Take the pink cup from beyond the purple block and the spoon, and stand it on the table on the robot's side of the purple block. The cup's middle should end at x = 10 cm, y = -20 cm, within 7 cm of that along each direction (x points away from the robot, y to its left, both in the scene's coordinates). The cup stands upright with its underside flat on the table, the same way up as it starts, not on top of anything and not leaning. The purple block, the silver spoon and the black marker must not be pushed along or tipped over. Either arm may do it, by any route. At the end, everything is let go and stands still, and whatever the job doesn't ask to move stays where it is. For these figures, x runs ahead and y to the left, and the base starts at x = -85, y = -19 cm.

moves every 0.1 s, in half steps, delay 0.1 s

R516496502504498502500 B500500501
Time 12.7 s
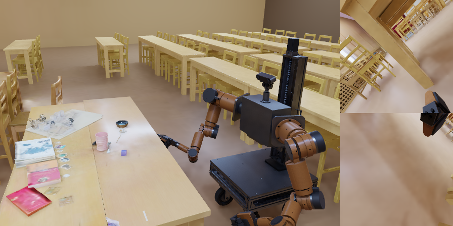C520 R470789813440570461551495414150e572760852 L591818584430539441437504578151e683764606 E500521

R533494505508494501500
R562482508514488502500
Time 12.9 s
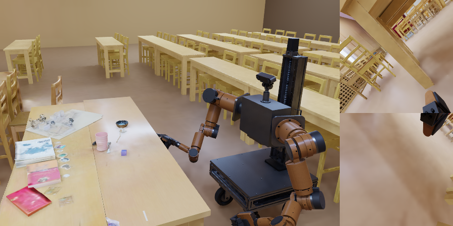C520 R472788812440570461552498415150e573760854 L591818584430539441437504578151e683764606 E500521

R588470508521484502500
R595458500523482503500
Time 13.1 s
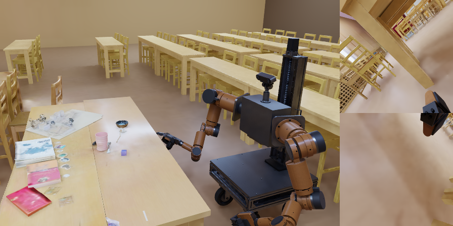C520 R477786813441572463555502417150e575760859 L592818584430539441437504577151e684764606 E500521

R596446492523480503500
R586434481524478504500
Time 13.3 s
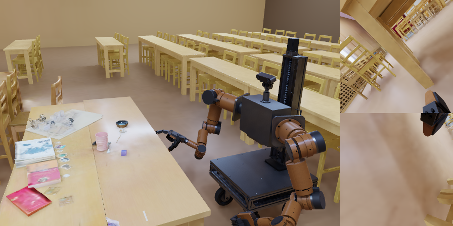C520 R491779812443575466562512423150e580759870 L591818584430539441437504577151e684764606 E500521

R578426474524478504500
R566418465524480504500
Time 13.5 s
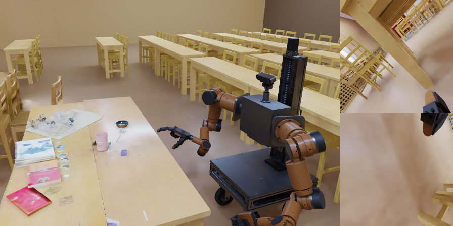C520 R498773811444577469567519428150e582758875 L591818584430539441437504578151e683764606 E500521

R557412456524478505500
R543414453520480504500
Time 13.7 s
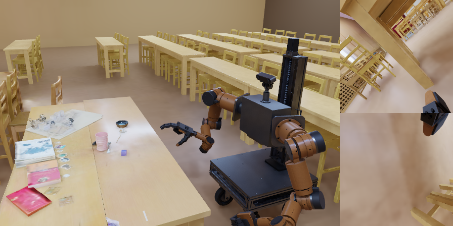C520 R507762806446580474573529438150e582756881 L591818584430539441437504578151e683764606 E500521

R532420453520482504500
R520442463512486503500
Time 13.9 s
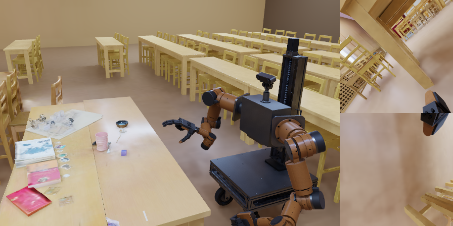C520 R511752801446581477576535446150e580755883 L591818584430539441437504578151e683764606 E500521

R511464479506492500500
R506482490
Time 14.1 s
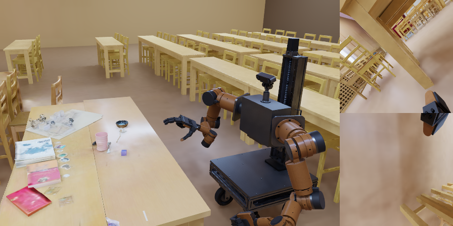C520 R513747797447582478578538451150e579755883 L591818584430539441437504578151e683764606 E500521

hold
hold
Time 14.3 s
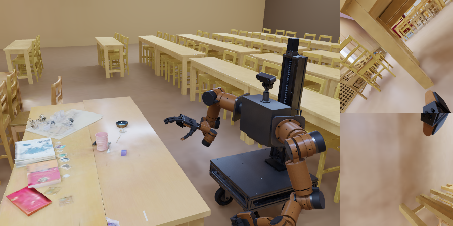C520 R514745797447582478579538452150e579755883 L591818584430539441437504578151e683764606 E500521

hold
R500488500e500486500 L500486500e500486500
R500474500e500472500 L500472500e500472500
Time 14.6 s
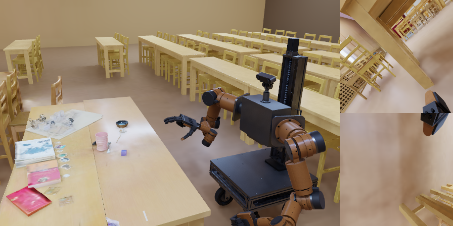C520 R514745797447582478579538452150e579754883 L591817584430539441437504578151e683764606 E500521

R500464500e500464500 L500466500e500464500
R500464500e500464500 L500466500e500464500
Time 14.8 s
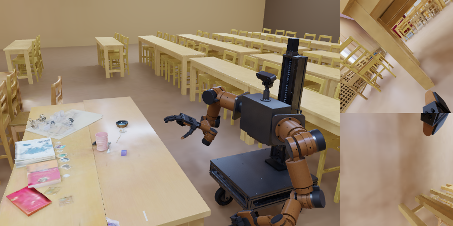C520 R514742797447582478579538452150e579751883 L591814584430539441437504578151e683761606 E500521

R500466500e500464500 L500464500e500466500
R500466500e500466500 L500464500e500466500
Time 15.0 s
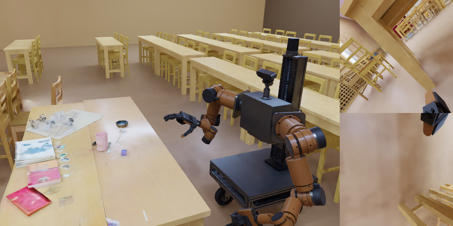C520 R514738797447582478579538452150e579748883 L591811584430539441437504578151e683757606 E500521

R500464500e500464500 L500466500e500466500
R500464500e500464500 L500466500e500464500
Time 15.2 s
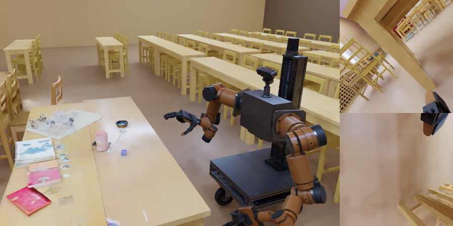C520 R514735797447582478579538452150e579744883 L591807584430539441437504578151e683754606 E500521

R500464500e500464500 L500464500e500464500
R500466500e500464500 L500464500e500464500
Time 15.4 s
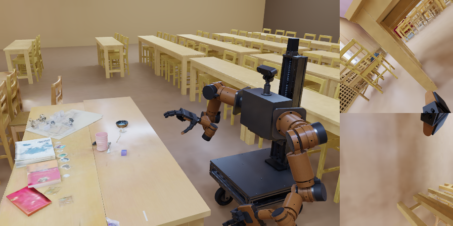C520 R514731797447582478579538452150e579741882 L591804584430539441437504578151e683750606 E500521

R500466500e500464500 L500464500e500466500
R500464500e500466500 L500466500e500466500
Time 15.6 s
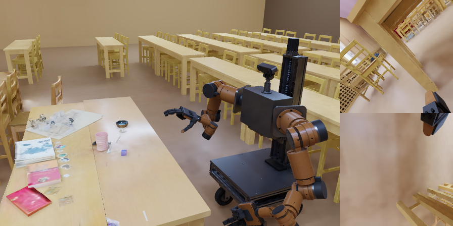C520 R514729797447582478579538452150e579738882 L591801584430539441437504578151e683748606 E500521

R500464500e500464500 L500466500e500466500
R498464499e500464500 L500464500e500464500
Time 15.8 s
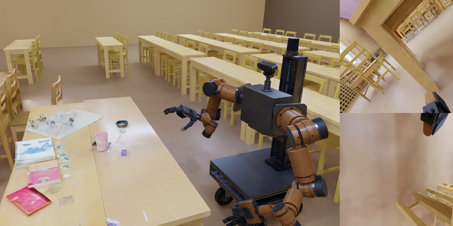C520 R514724797447582478579538452150e579734882 L591797584430539441437504578151e683743606 E500521

R498464499e500464500 L500464500e500464500
R500466500e500464500 L500466500e500466500
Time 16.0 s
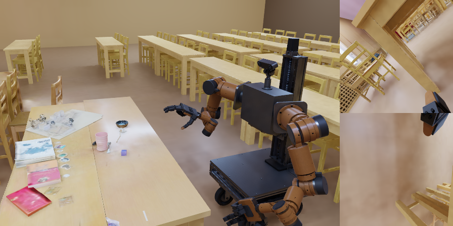C520 R514721796447582478579538452150e579730882 L591793584430539441437504578151e683740606 E500521

R500466500e500464500 L500466500e500466500
R500464500e500464500 L500464500e500466500
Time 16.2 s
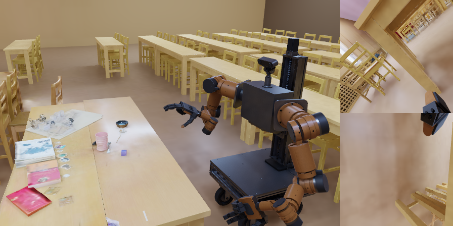C520 R514717796447582478579538452150e579727882 L591790584430539441437504578151e683736606 E500521

R500464500e500464500 L500464500e500464500
R500464500e500464500 L500466500e500464500
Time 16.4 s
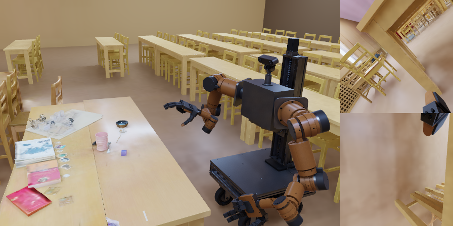C520 R514714796447582478579538452150e579723882 L591786584430539441437504578151e683733606 E500521

R500464500e500464500 L500464500e500466500
R500466500e500466500 L500464500e500466500
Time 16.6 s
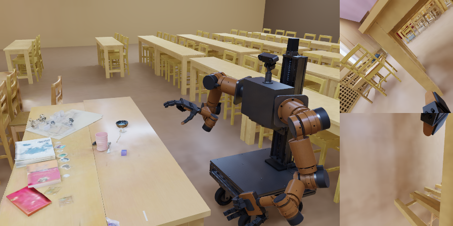C520 R514710796447582478579538452150e579720882 L591783584430539441437504578151e683729606 E500521

R500466500e500464500 L500466500e500466500
R500464500e500464500 L500464500e500464500
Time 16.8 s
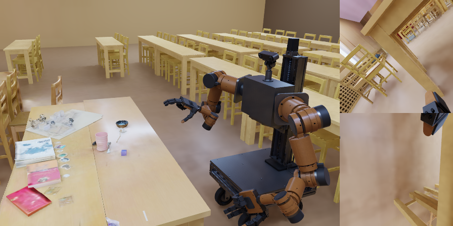C520 R514708796447582478579538452150e579717882 L591780584430539441437504578151e683727606 E500521

R500464500e500464500 L500464500e500464500
R500464500e500464500 L500466500e500464500
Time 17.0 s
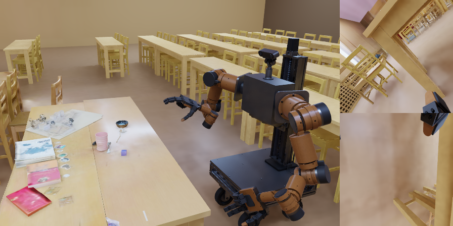C520 R514703796447582478579538452150e579713882 L591776584430539441437504578151e683722606 E500521

R500464500e500464500 L500466500e500466500
R500466500e500466500 L500464500e500466500
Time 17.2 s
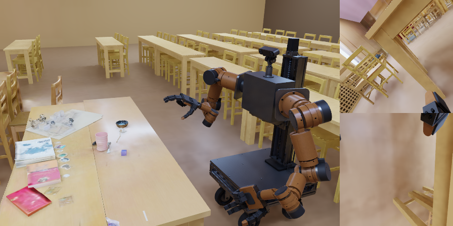C520 R514700796447582478579538452150e579709882 L591772584430539441437504578151e683719606 E500521

R500466500e500464500 L500464500e500466500
R500464500e500464500 L500464500e500464500
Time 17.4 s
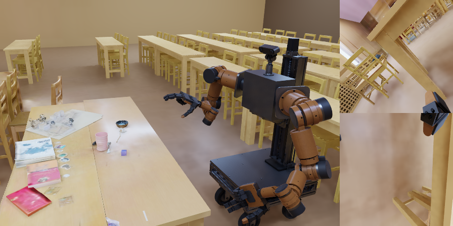C520 R514696796447582478579538452150e579706882 L591769584430539441437504578151e683715606 E500521

R500464500e500464500 L500464500e500464500
R500464500e500464500 L500466500e500464500
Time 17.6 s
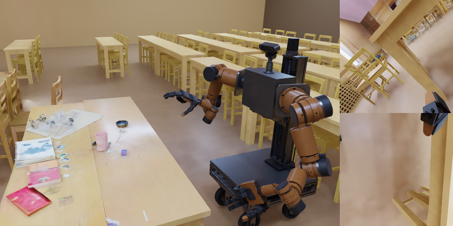C520 R514693796447582478579538452150e579702882 L591765584430539441437504578151e683712606 E500521

R500464500e500464500 L500466500e500466500
R500466500e500466500 L500464500e500466500
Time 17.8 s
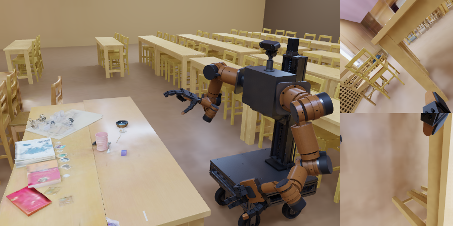C520 R514689796447582478579538452150e579699882 L591762584430539441437504578151e683708606 E500521

R500466500e500464500 L500464500e500466500
R500464500e500464500 L500464500e500464500
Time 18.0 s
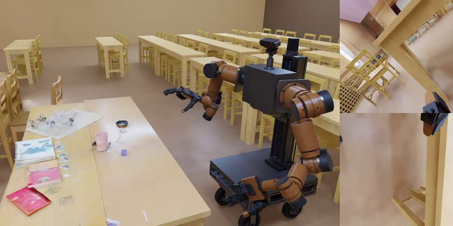C520 R514686796447582478579538452150e579695882 L591758584430539441437504578151e683705606 E500521

R500464500e500464500 L500464500e500464500
R500464500e500464500 L500466500e500466500
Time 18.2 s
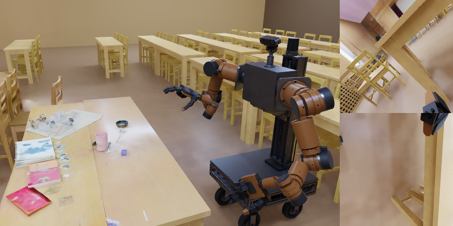C520 R514682796447582478579538452150e579692882 L591755584430539441437504578151e683701606 E500521

R500464500e500464500 L500466500e500466500
R500466500e500464500 L500464500e500464500
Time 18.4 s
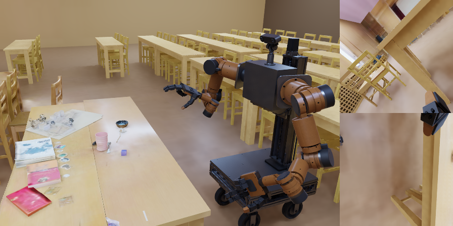C520 R514680796447582478579538452150e579689882 L591752584430539441437504578151e683699606 E500521

R500466500e500464500 L500464500e500464500
R500464500e500464500 L500466500e500466500
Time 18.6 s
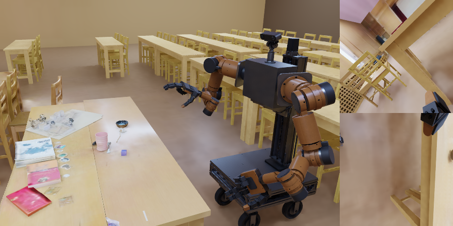C520 R514675796447582478579538452150e579685882 L591748584430539441437504578151e683694606 E500521

R500466500e500468500 L500468500e500468500
R500482500e500480500 L500480500e500482500
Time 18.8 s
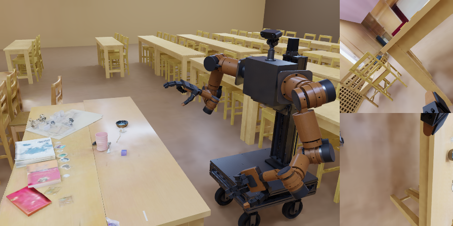C520 R514672796447582478579538452150e579681882 L591745584430539441437504578151e683691606 E500521

R500494500e500494500 L500492500e500494500
Re500498500 Le500498500
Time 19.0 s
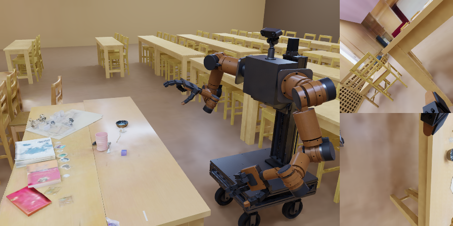C520 R514671796447582478579538452150e579680882 L591743584430539441437504578151e683689606 E500521

Re500498500 Le500498500
Re500498500 Le500498500
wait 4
B504499506
B507497512
B510496517
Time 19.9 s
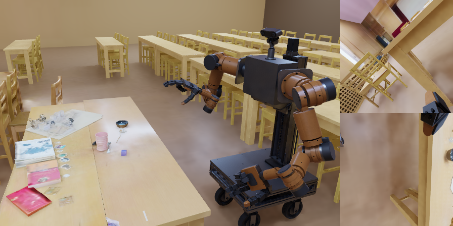C520 R513671796447582478579538452150e578680882 L591743584430539441437504578151e683689606 E500521

B513495521
B514494523
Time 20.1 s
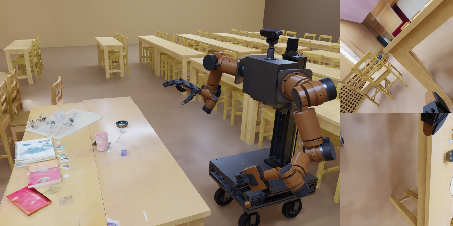C520 R512671794447582477580538453150e576680881 L592743582430539440436504577151e684689606 E500521

B514493524
B514493525
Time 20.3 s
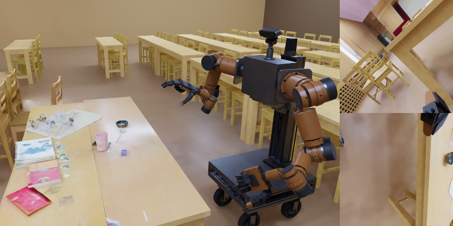C520 R510671791448582476580538454150e572680879 L594743581432539439435504576151e685689606 E500521

B514493525
B514493525
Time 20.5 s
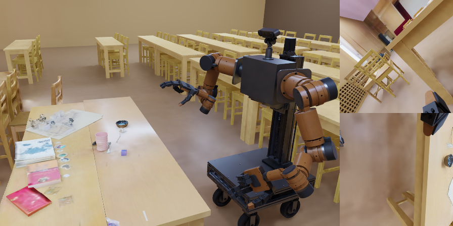C520 R507671788448582475581538456150e567680877 L595743579433539437433504574151e686689607 E500521

B515493525
B515493525
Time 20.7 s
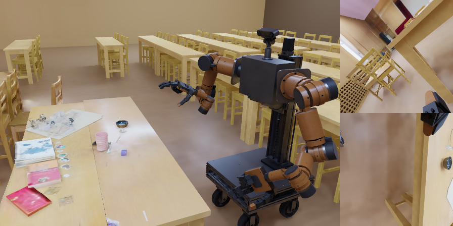C520 R505671784449582474582538458150e563680875 L597743578434539436432504573151e687689607 E500521

B515493526
B514493526
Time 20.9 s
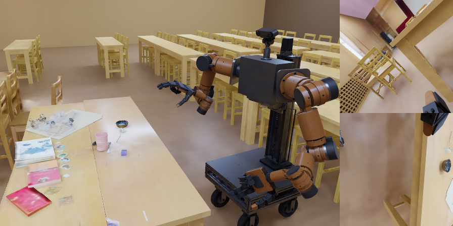C520 R502671781449582473583538459150e559680873 L598743576435539435430504572151e688689607 E500521

B514493526
B514493526
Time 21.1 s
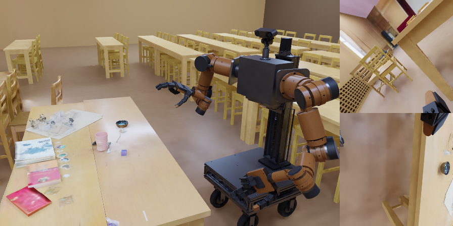C520 R500671778450582472584538461150e555680870 L600743575437539433429504570151e689689607 E500521

B514493526
B514492525
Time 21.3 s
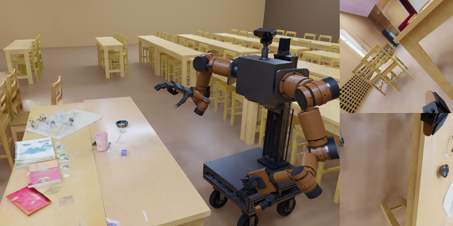C520 R497671774450582471585538463150e551680868 L602743573438539432427504569151e690689608 E500521

B514492525
B514492525
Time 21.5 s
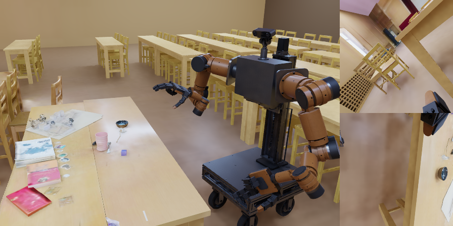C520 R495671770451582470585538464150e546680865 L604743572439539431426504567151e692689608 E500521

B514493525
B514493526
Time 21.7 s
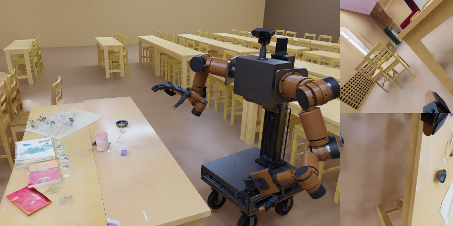C520 R493671767452582469586538466150e542680863 L606743571441539430425504566151e693689609 E500521

B515493526
B515493526
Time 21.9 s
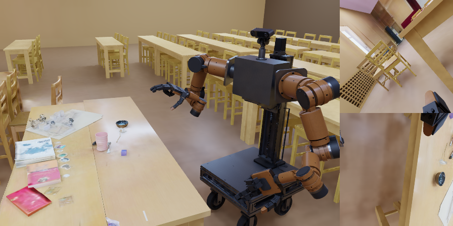C520 R491671763452582468587538468150e538680860 L608743569442539428423504564151e694689609 E500521

B515493526
B514493526
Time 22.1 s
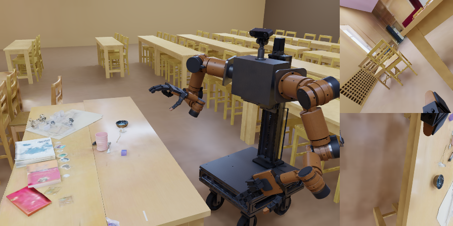C520 R489671760453582467587538470150e534680857 L609743568444539427422504563151e695689609 E500521

B514493525
B514493525
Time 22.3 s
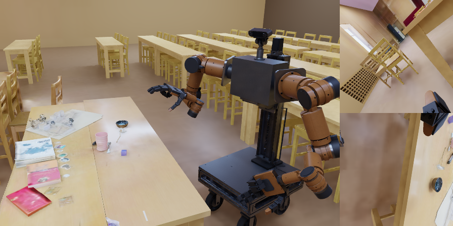C520 R487671757453582467588538471150e531680855 L611743567445539426421504561151e696689610 E500521

B514492525
B514492525
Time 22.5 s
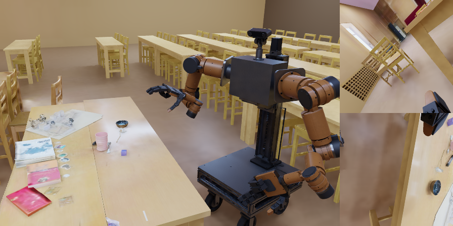C520 R486671753454582466588538473150e528680852 L613743566446539425420504560151e697689610 E500521

B514492526
B514493526
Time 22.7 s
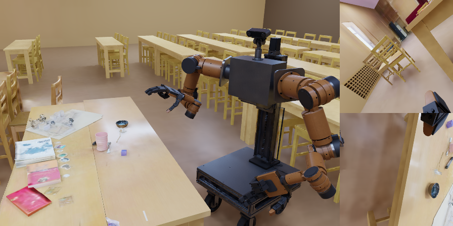C520 R483671748455582465589538475150e523680849 L615743564448539424419504558151e698689611 E500521

B514493526
B514493526
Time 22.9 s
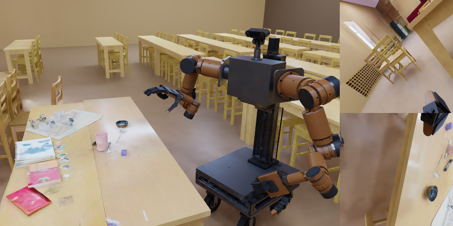C520 R482671745455582464589538476150e520680846 L617743563449539423418504557151e699689611 E500521

B514493526
B514493525
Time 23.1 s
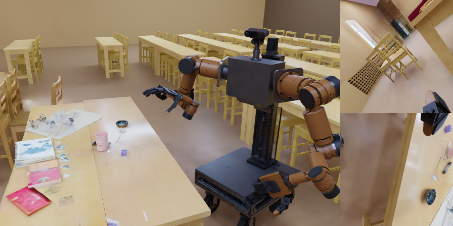C520 R480671740456582463590538479150e515680842 L619743562451539422416504554151e700689612 E500521

B514492525
B514492525
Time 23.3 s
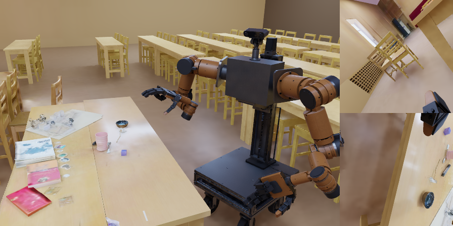C520 R479671737457582462590538480150e512680839 L621743561453539421415504553151e701689612 E500521

B514492526
B514493526
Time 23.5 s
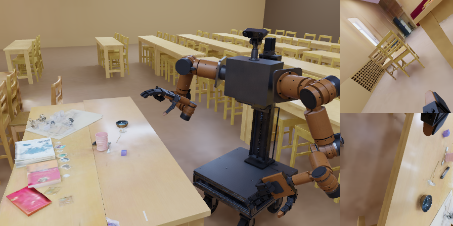C520 R477671733458582461591538482150e508680836 L623743560455539420414504551151e702689613 E500521

B514493526
B513493526
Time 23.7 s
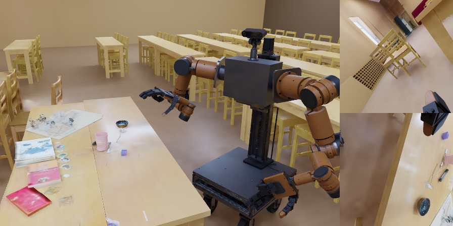C520 R476671729459582460591538484150e505680832 L625743559456539419413504549151e703689614 E500521

B513493525
B513493525
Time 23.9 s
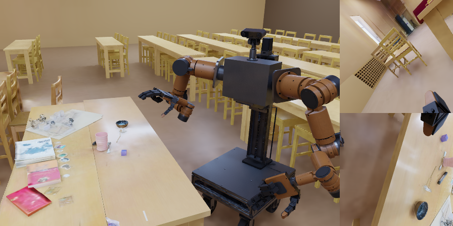C520 R474671725460582459591538486150e501680829 L628743558458539418412504547151e704689614 E500521

B514492525
B514492525
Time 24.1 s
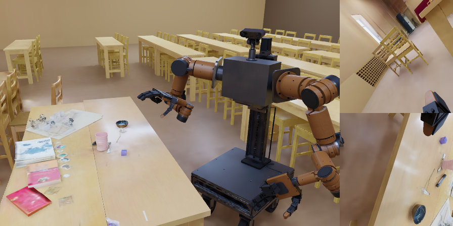C520 R473671721460582459592538488150e498680826 L630743557459539417411504546151e705689615 E500521

B514492526
B510494520
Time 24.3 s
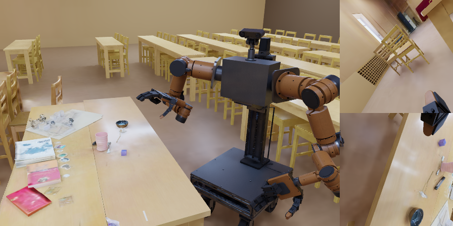C520 R472671717461582458592538490150e495680822 L632743556461539417410504544151e706689616 E500521

B507495514
B504497510
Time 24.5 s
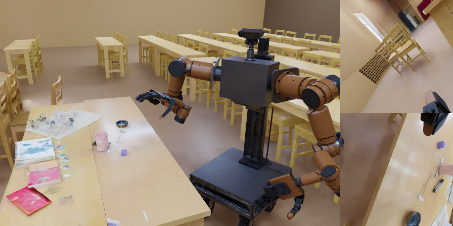C520 R471671713462582457592538491150e492680819 L634743556463539416410504542151e707689616 E500521

B502498506
hold
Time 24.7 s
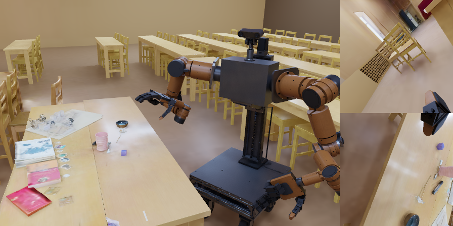C520 R471671711462582457592538492150e491680817 L635743556464539416409504541151e708689617 E500521

hold
hold
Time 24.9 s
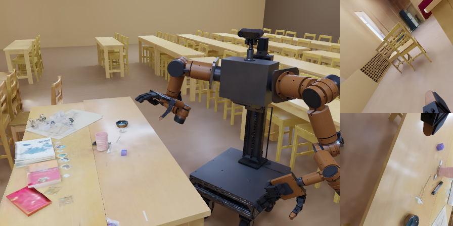C520 R471671711463582457592538493150e491680817 L636743556464539415409504541151e708689617 E500521

hold
R485498492503500497500
R471496485506500495500
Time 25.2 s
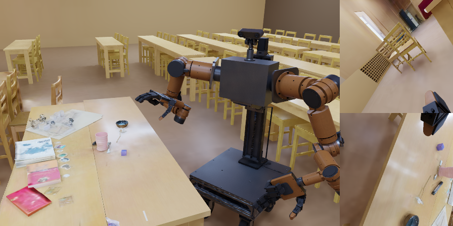C520 R471671711463582457592538493150e490680817 L636743556464539415409504541151e708689617 E500521

R442492471511500491500
R417490456517500486500
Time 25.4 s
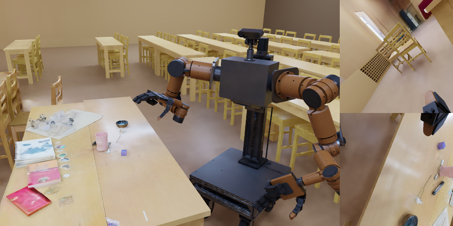C520 R466671708465585460593535494150e488679816 L636743556464539416409504541151e708689617 E500521

R406486450518500484500
R400486446518500484500
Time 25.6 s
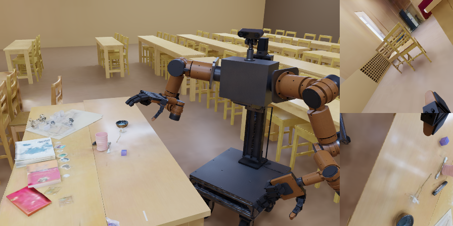C520 R456670703471590467595530497150e484679812 L636743556464539416409504541151e708689617 E500521

R399490445517502483500
R398492443517502483500
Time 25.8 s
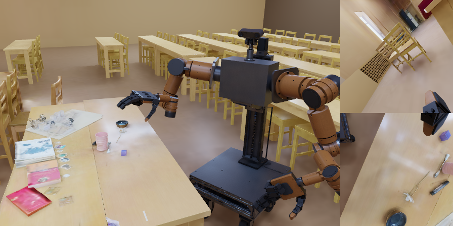C520 R445670697477594475597524499150e479677807 L635743556464539416409504541151e708689617 E500521

R398496443517500483500
R399498445517500483500
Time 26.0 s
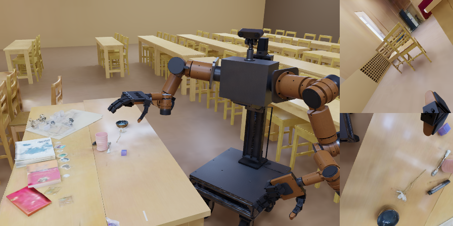C520 R436670692482596480598519500150e475676801 L635743556464539416409504541151e708689617 E500521

R399504445520500483500
R396506445518502484500
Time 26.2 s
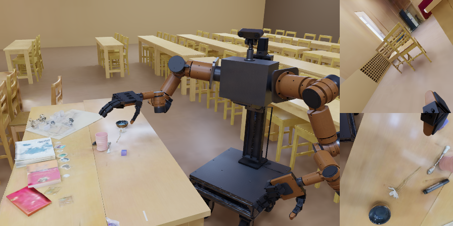C520 R422671684491599490600510502150e468671792 L635743556464539416409504541151e708689617 E500521

R406514450512502487500
R414522453511500491500
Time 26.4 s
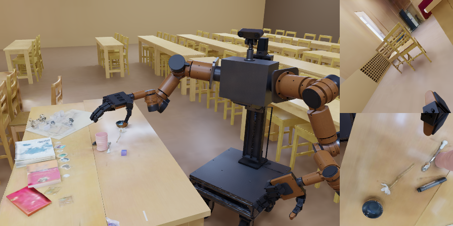C520 R414673680495600496600505502150e464668785 L636743556464539416409504541151e708689617 E500521

R438518469506500495500
R461514483
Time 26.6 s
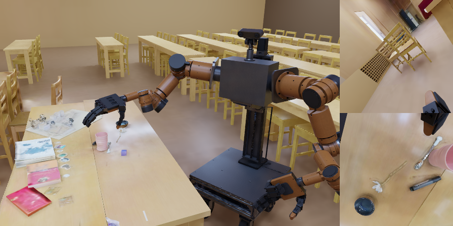C520 R403676673500600500600500502150e461663779 L636743556464539415409504541151e708689617 E500521

R482508492
R496500498
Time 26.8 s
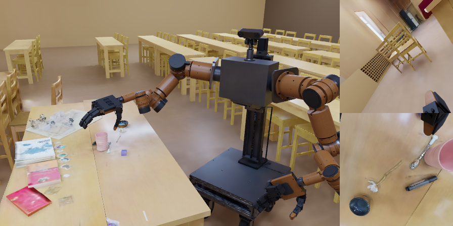C520 R400677671500600500600500502150e460662777 L636743556464539415409504541151e708689617 E500521

hold
hold
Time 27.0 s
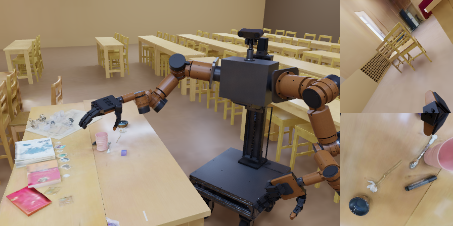C520 R400677671500600500600500502150e460662777 L636743556464539415409504541151e708689617 E500521

hold
R501514502
R501528504
R498552504
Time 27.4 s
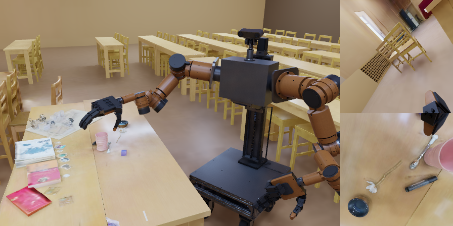C520 R400679671500600500600500502150e461663778 L636743556464539415409504541151e708689617 E500521

R494572502501502502500
R489562499
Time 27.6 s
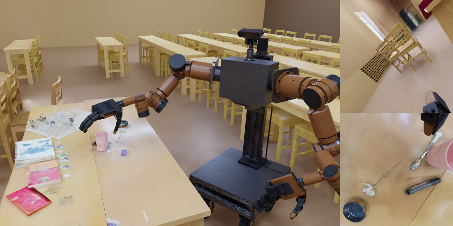C520 R400686671500600499600500502150e462665779 L636743556464539415409504541151e708689617 E500521

R488546495
R488532495
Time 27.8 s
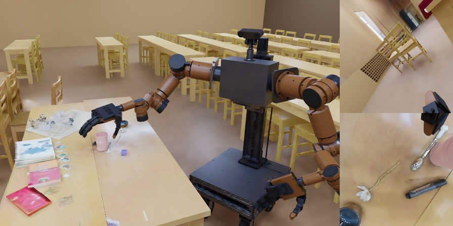C520 R398692671500600500600500501150e463666779 L636743556464539415409504541151e708689617 E500521

R489522496
R495510497
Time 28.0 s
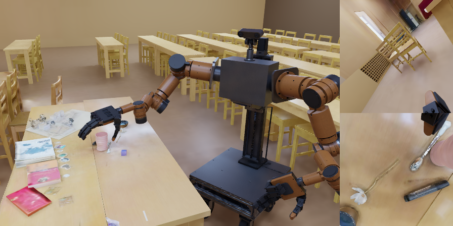C520 R397695671500600500600500501150e464666779 L636743556464539415409504541151e708689617 E500521

hold
hold
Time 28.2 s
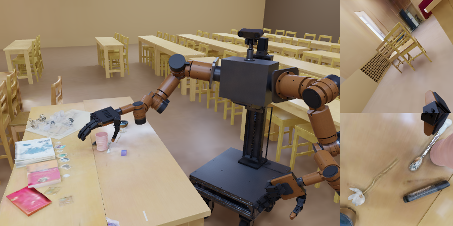C520 R396696670500600500600500501150e464666778 L636743556464539415409504541151e708689617 E500521

hold
R500498500500500500460
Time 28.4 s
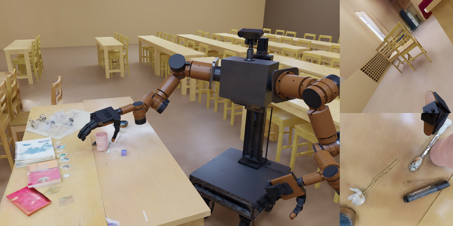C520 R396696670500600500600500501150e464666778 L636743556464539415409504541151e708689617 E500521

R500498500500500500460
R500500500500500500460
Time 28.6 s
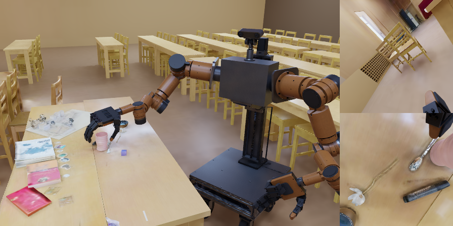C520 R396696670500600500600500501111e464666778 L636743556464539415409504541151e708689617 E500521

R500500500500500500460
R500498500500500500487
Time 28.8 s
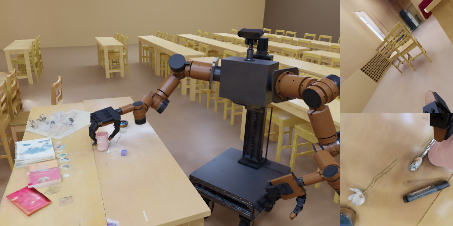C520 R396696670500600500600500501071e464666778 L636743556464539415409504541151e708689617 E500521

R500498500500500500488
hold
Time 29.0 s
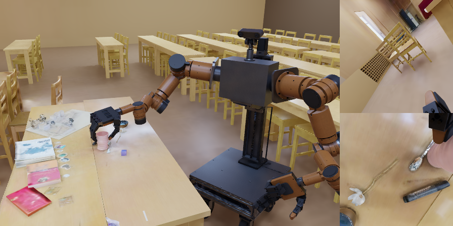C520 R397696670500600500600500501059e464666778 L636743556464539415409504541151e708689617 E500521

hold
hold
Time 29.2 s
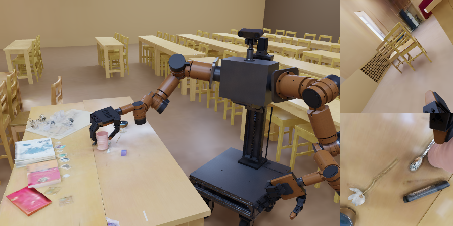C520 R397696670500600500600500501058e464666778 L636743556464539415409504541151e708689617 E500521

hold
hold
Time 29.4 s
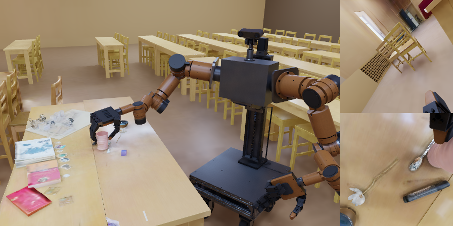C520 R397696670500600500600500501058e464666778 L636743556464539415409504541151e708689617 E500521

R500486500
R500474500
R504452499
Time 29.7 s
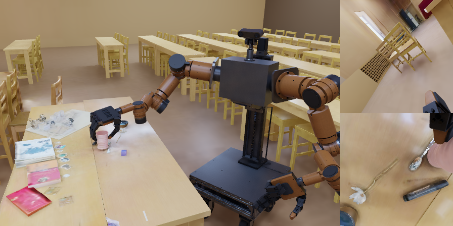C520 R397694670499600501600501501058e463665778 L636743556464539415409504541151e708689617 E500521

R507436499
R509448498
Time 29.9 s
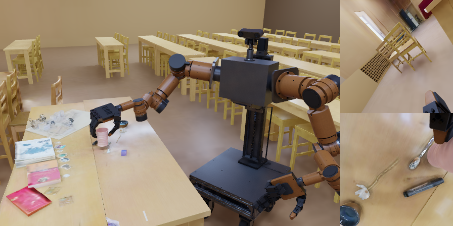C520 R397688670499600501600501501058e463664777 L636743556464539415409504541151e708689617 E500521

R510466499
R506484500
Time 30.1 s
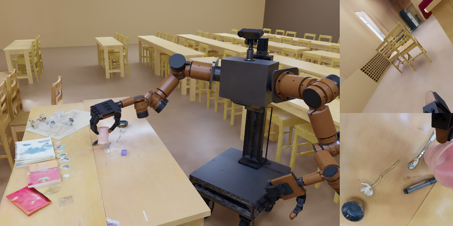C520 R398683670500600501600500501057e462664777 L636743556464539415409504541151e708689617 E500521

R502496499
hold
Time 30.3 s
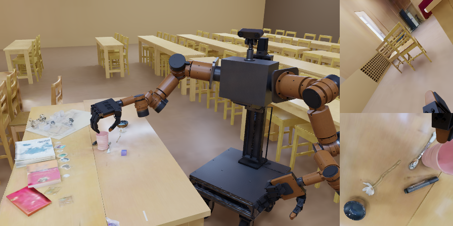C520 R399682670500600500600500501057e462663777 L636743556464539415409504541151e708689617 E500521

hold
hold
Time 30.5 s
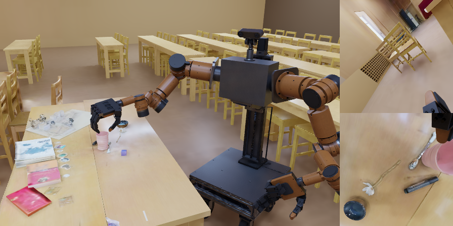C520 R399682670500600500600500501057e462663777 L636743556464539415409504541151e708689617 E500521

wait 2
R500500500500500500540
R500500500500500500540
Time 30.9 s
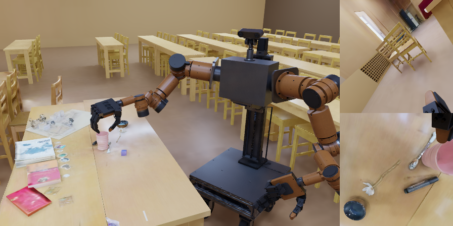C520 R399682670500600500600500501057e462663777 L636743556464539415409504541151e708689617 E500521

R500500500500500500540
R500500500500500500540
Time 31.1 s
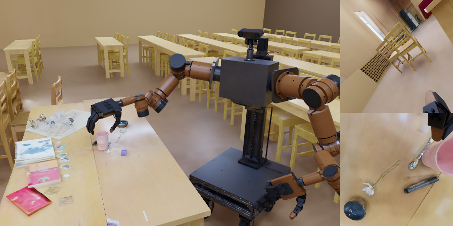C520 R399682670500600500600500501097e462663777 L636743556464539415409504541151e708689617 E500521

R500498500500500500533
R500498500500500500517
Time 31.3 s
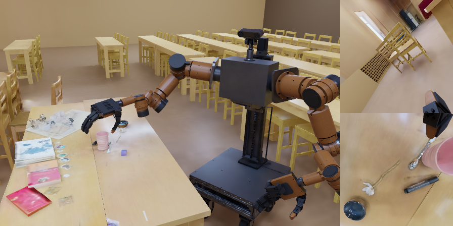C520 R399682670500600500600500501133e462663777 L636743556464539415409504541151e708689617 E500521

hold
hold
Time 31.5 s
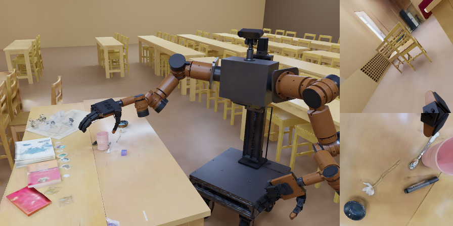C520 R399682670500600500600500501150e462663777 L636743556464539415409504541151e708689617 E500521

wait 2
R504520507
R507538515
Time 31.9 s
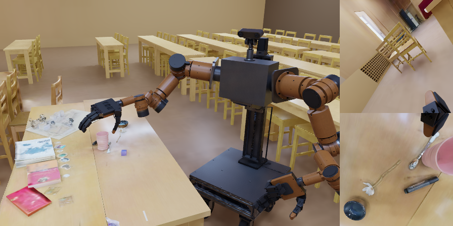C520 R399683670500600500600500501150e462664777 L636743556464539415409504541151e708689617 E500521

R500556516
R492566512
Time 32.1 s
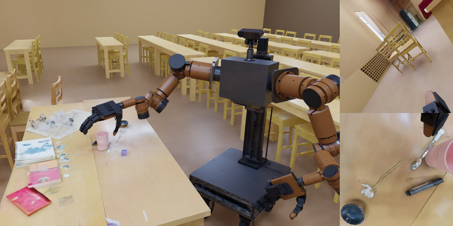C520 R399688672500600500600500501150e463665779 L636743556464539415409504541151e708689617 E500521

R488552508
R490534504
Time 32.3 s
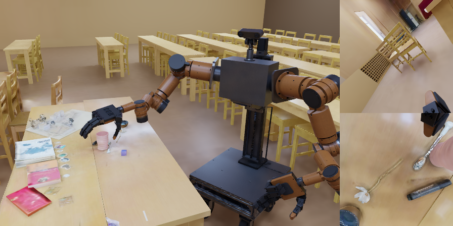C520 R398695673500600500600500501150e464667781 L636743556464539415409504541151e708689617 E500521

R494516502
R498504501
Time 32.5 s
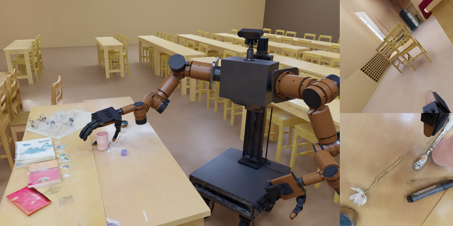C520 R397697673500600500600500501150e464667781 L636743556464539415409504541151e708689617 E500521

hold
hold
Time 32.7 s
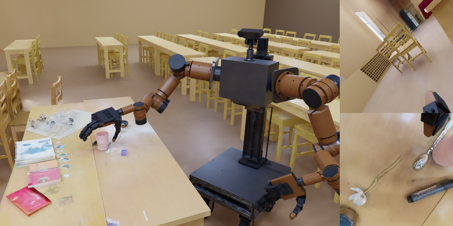C520 R397698673500600500600500501150e464667781 L636743556464539415409504541151e708689617 E500521

hold
R500498500499500498460
R500498500499500498460
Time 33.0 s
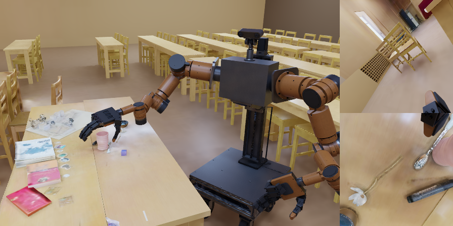C520 R397698673500600500600500501131e464667781 L636743556464539415409504541151e708689617 E500521

R500500500500500500460
R500500500500500500460
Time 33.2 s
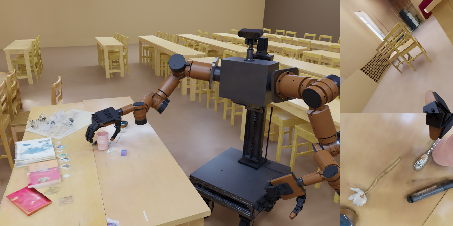C520 R397698673500600500600500501091e464667781 L636743556464539415409504541151e708689617 E500521

R500498500500500500482
R500498500500500500483
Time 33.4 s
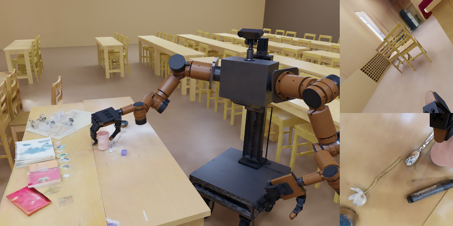C520 R397698673500600500600500501064e464667781 L636743556464539415409504541151e708689617 E500521

hold
hold
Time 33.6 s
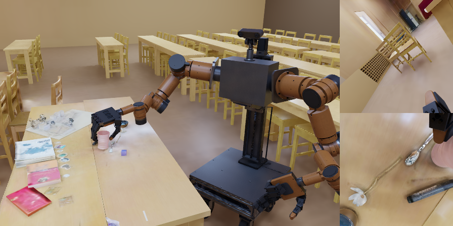C520 R397698673500600500600500501051e464667781 L636743556464539415409504541151e708689617 E500521

hold
hold
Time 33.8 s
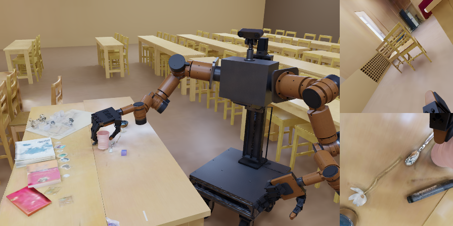C520 R397698673500600500600500501054e464667781 L636743556464539415409504541151e708689617 E500521

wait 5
R500486500
R500472500
R503452497
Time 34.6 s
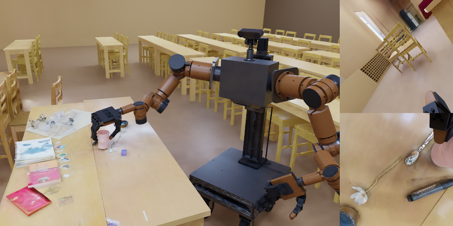C520 R397696673500600501600500501054e464667781 L636743556464539415409504541151e708689617 E500521

R504438499
R506450498
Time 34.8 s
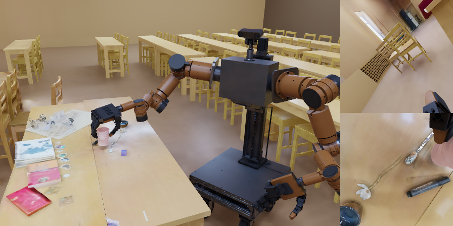C520 R398690673500600501600500501054e463666781 L636743556464539415409504541151e708689617 E500521

R507464496
R504482499
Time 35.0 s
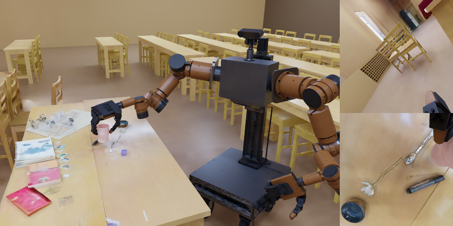C520 R398686673500600500600500501054e462665780 L636743556464539415409504541151e708689617 E500521

R502496499
hold
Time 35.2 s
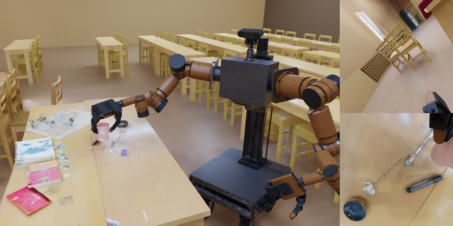C520 R399684673500600500600500501054e462664780 L636743556464539415409504541151e708689617 E500521

hold
R513496499
R526492499
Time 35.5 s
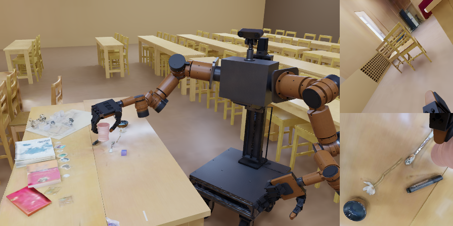C520 R399684673500600500600500501054e462664780 L636743556464539415409504541151e708689617 E500521

R553490497500502500500
R577488494500504500500
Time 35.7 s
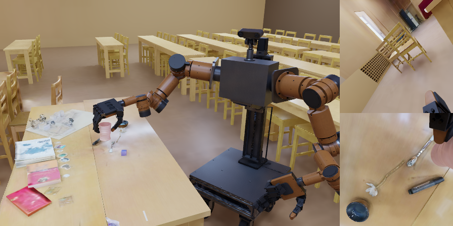C520 R403683673500600500600500501053e463665779 L636743556464539415409504541151e708689617 E500521

R594488490499504498500
R604490489499506498500
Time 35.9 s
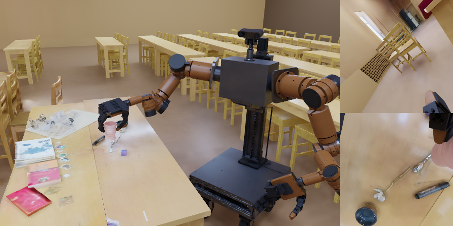C520 R409682673500600500600500499053e465667778 L636743556464539415409504541151e708689617 E500521

R608494491500506500500
R610498489500504500500
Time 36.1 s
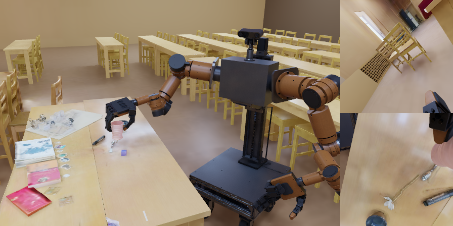C520 R423681672500600500600500495053e471670774 L636743556464539415409504541151e708689617 E500521

R609502488500504500500
R608508491499506498500
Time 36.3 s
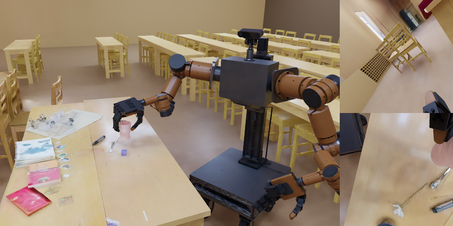C520 R435681671500600500600500493054e477672770 L636743556464539415409504541151e708689617 E500521

R593526491
R580544491
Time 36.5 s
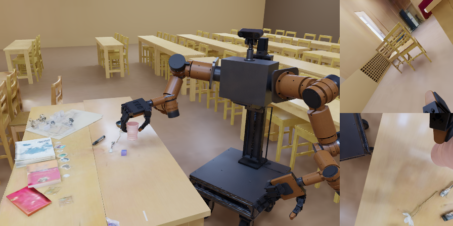C520 R446682670500600499600500491054e483674766 L636743556464539415409504541151e708689617 E500521

R546554498
R514556498
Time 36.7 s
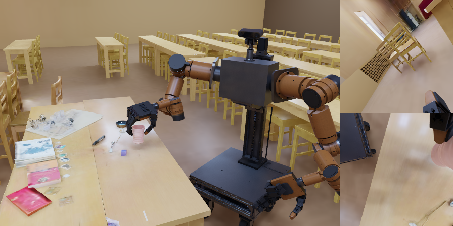C520 R454688669500600499600500492054e487675766 L636743556464539415409504541151e708689617 E500521

R503544500
R500528503
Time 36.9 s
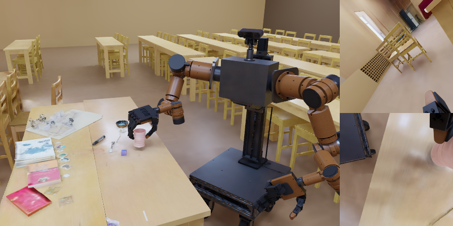C520 R455693669500600499600500492054e488676768 L636743556464539415409504541151e708689617 E500521

R500520503
R500518500
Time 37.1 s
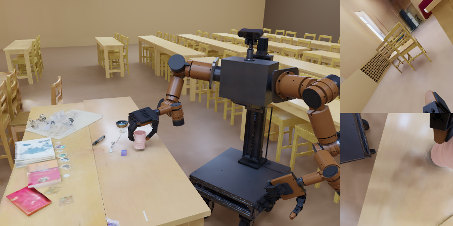C520 R455696669500600499600500492054e489677769 L636743556464539415409504541151e708689617 E500521

R500510500
hold
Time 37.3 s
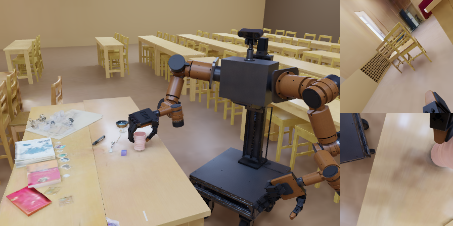C520 R455698669500600499600500492054e489677769 L636743556464539415409504541151e708689617 E500521

hold
hold
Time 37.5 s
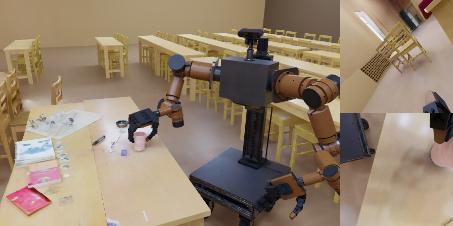C520 R455698669500600500600500492054e489677769 L636743556464539415409504541151e708689617 E500521

R503500500500500500540
R504500502500500500540
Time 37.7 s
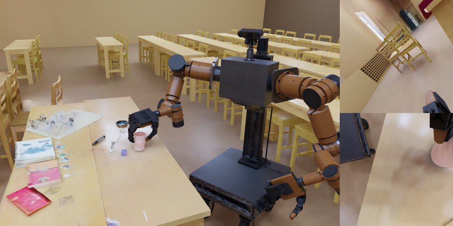C520 R455698669500600500600500492067e489677769 L636743556464539415409504541151e708689617 E500521

R505480503500500500540
R505460503500500500538
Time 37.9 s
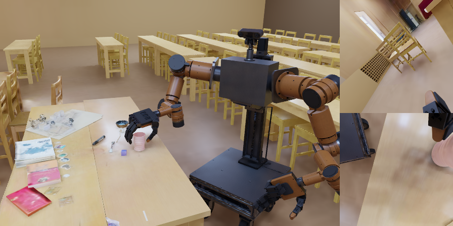C520 R455697670500600500600500492102e489677769 L636743556464539415409504541151e708689617 E500521

R505430506500500500518
R504404510
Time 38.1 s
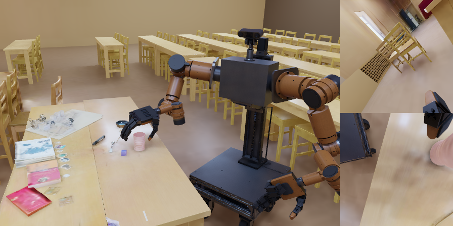C520 R456692671500600501600500492129e489677768 L636743556464539415409504541151e708689617 E500521

R497400518
R492400528
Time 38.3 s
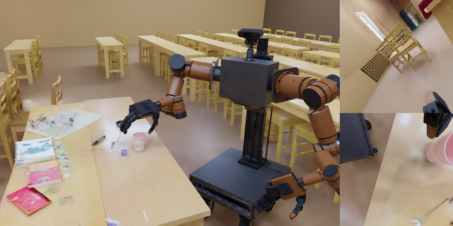C520 R456684672500600501600501492131e488675765 L636743556464539415409504541151e708689617 E500521

R492430528
R490460525
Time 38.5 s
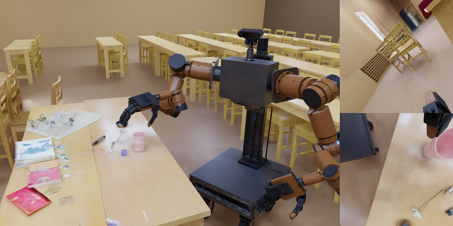C520 R455672676500600501600500492131e487673762 L636743556464539415409504541151e708689617 E500521

R492482515
R500494503
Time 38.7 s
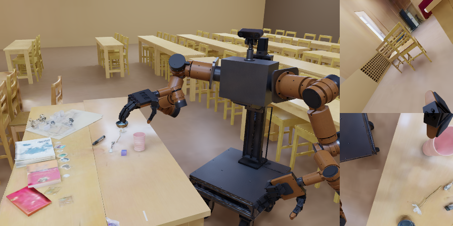C520 R454669678500600500600500492131e486673762 L636743556464539415409504541151e708689617 E500521

hold
hold
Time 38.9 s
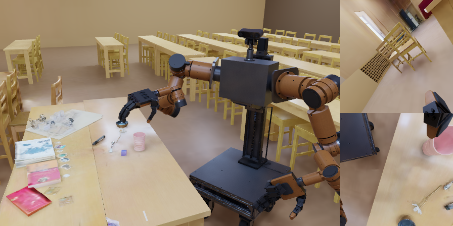C520 R453668678500600500600500492131e486673762 L636743555464539415409504541151e708689617 E500521

hold
hold
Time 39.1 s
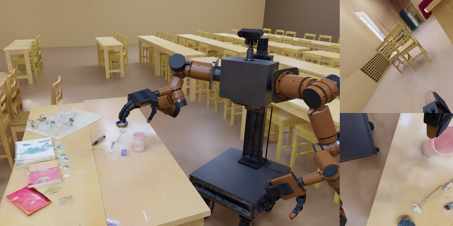C520 R454668678500600500600500492131e486673762 L636743555464539415409504541151e708689617 E500521

hold
hold
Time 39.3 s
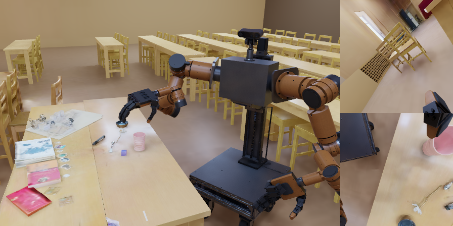C520 R454668678500600500600500492131e486673762 L636743555464539415409504541151e708689617 E500521

hold
hold
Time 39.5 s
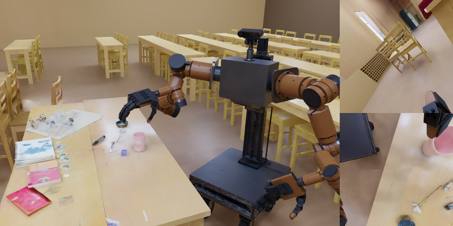C520 R454668678500600500600500492131e486673762 L636743555464539415409504541151e708689617 E500521

hold
hold
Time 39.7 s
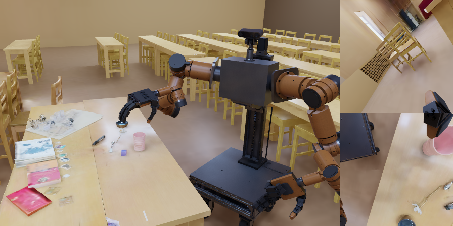C520 R454668678500600500600500492131e486673762 L636743555464539415409504541151e708689617 E500521

hold
hold
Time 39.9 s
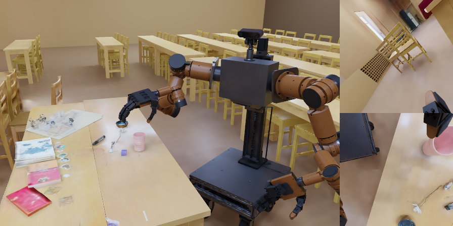C520 R454668678500600500600500492131e486673762 L636743555464539415409504541151e708689617 E500521

done
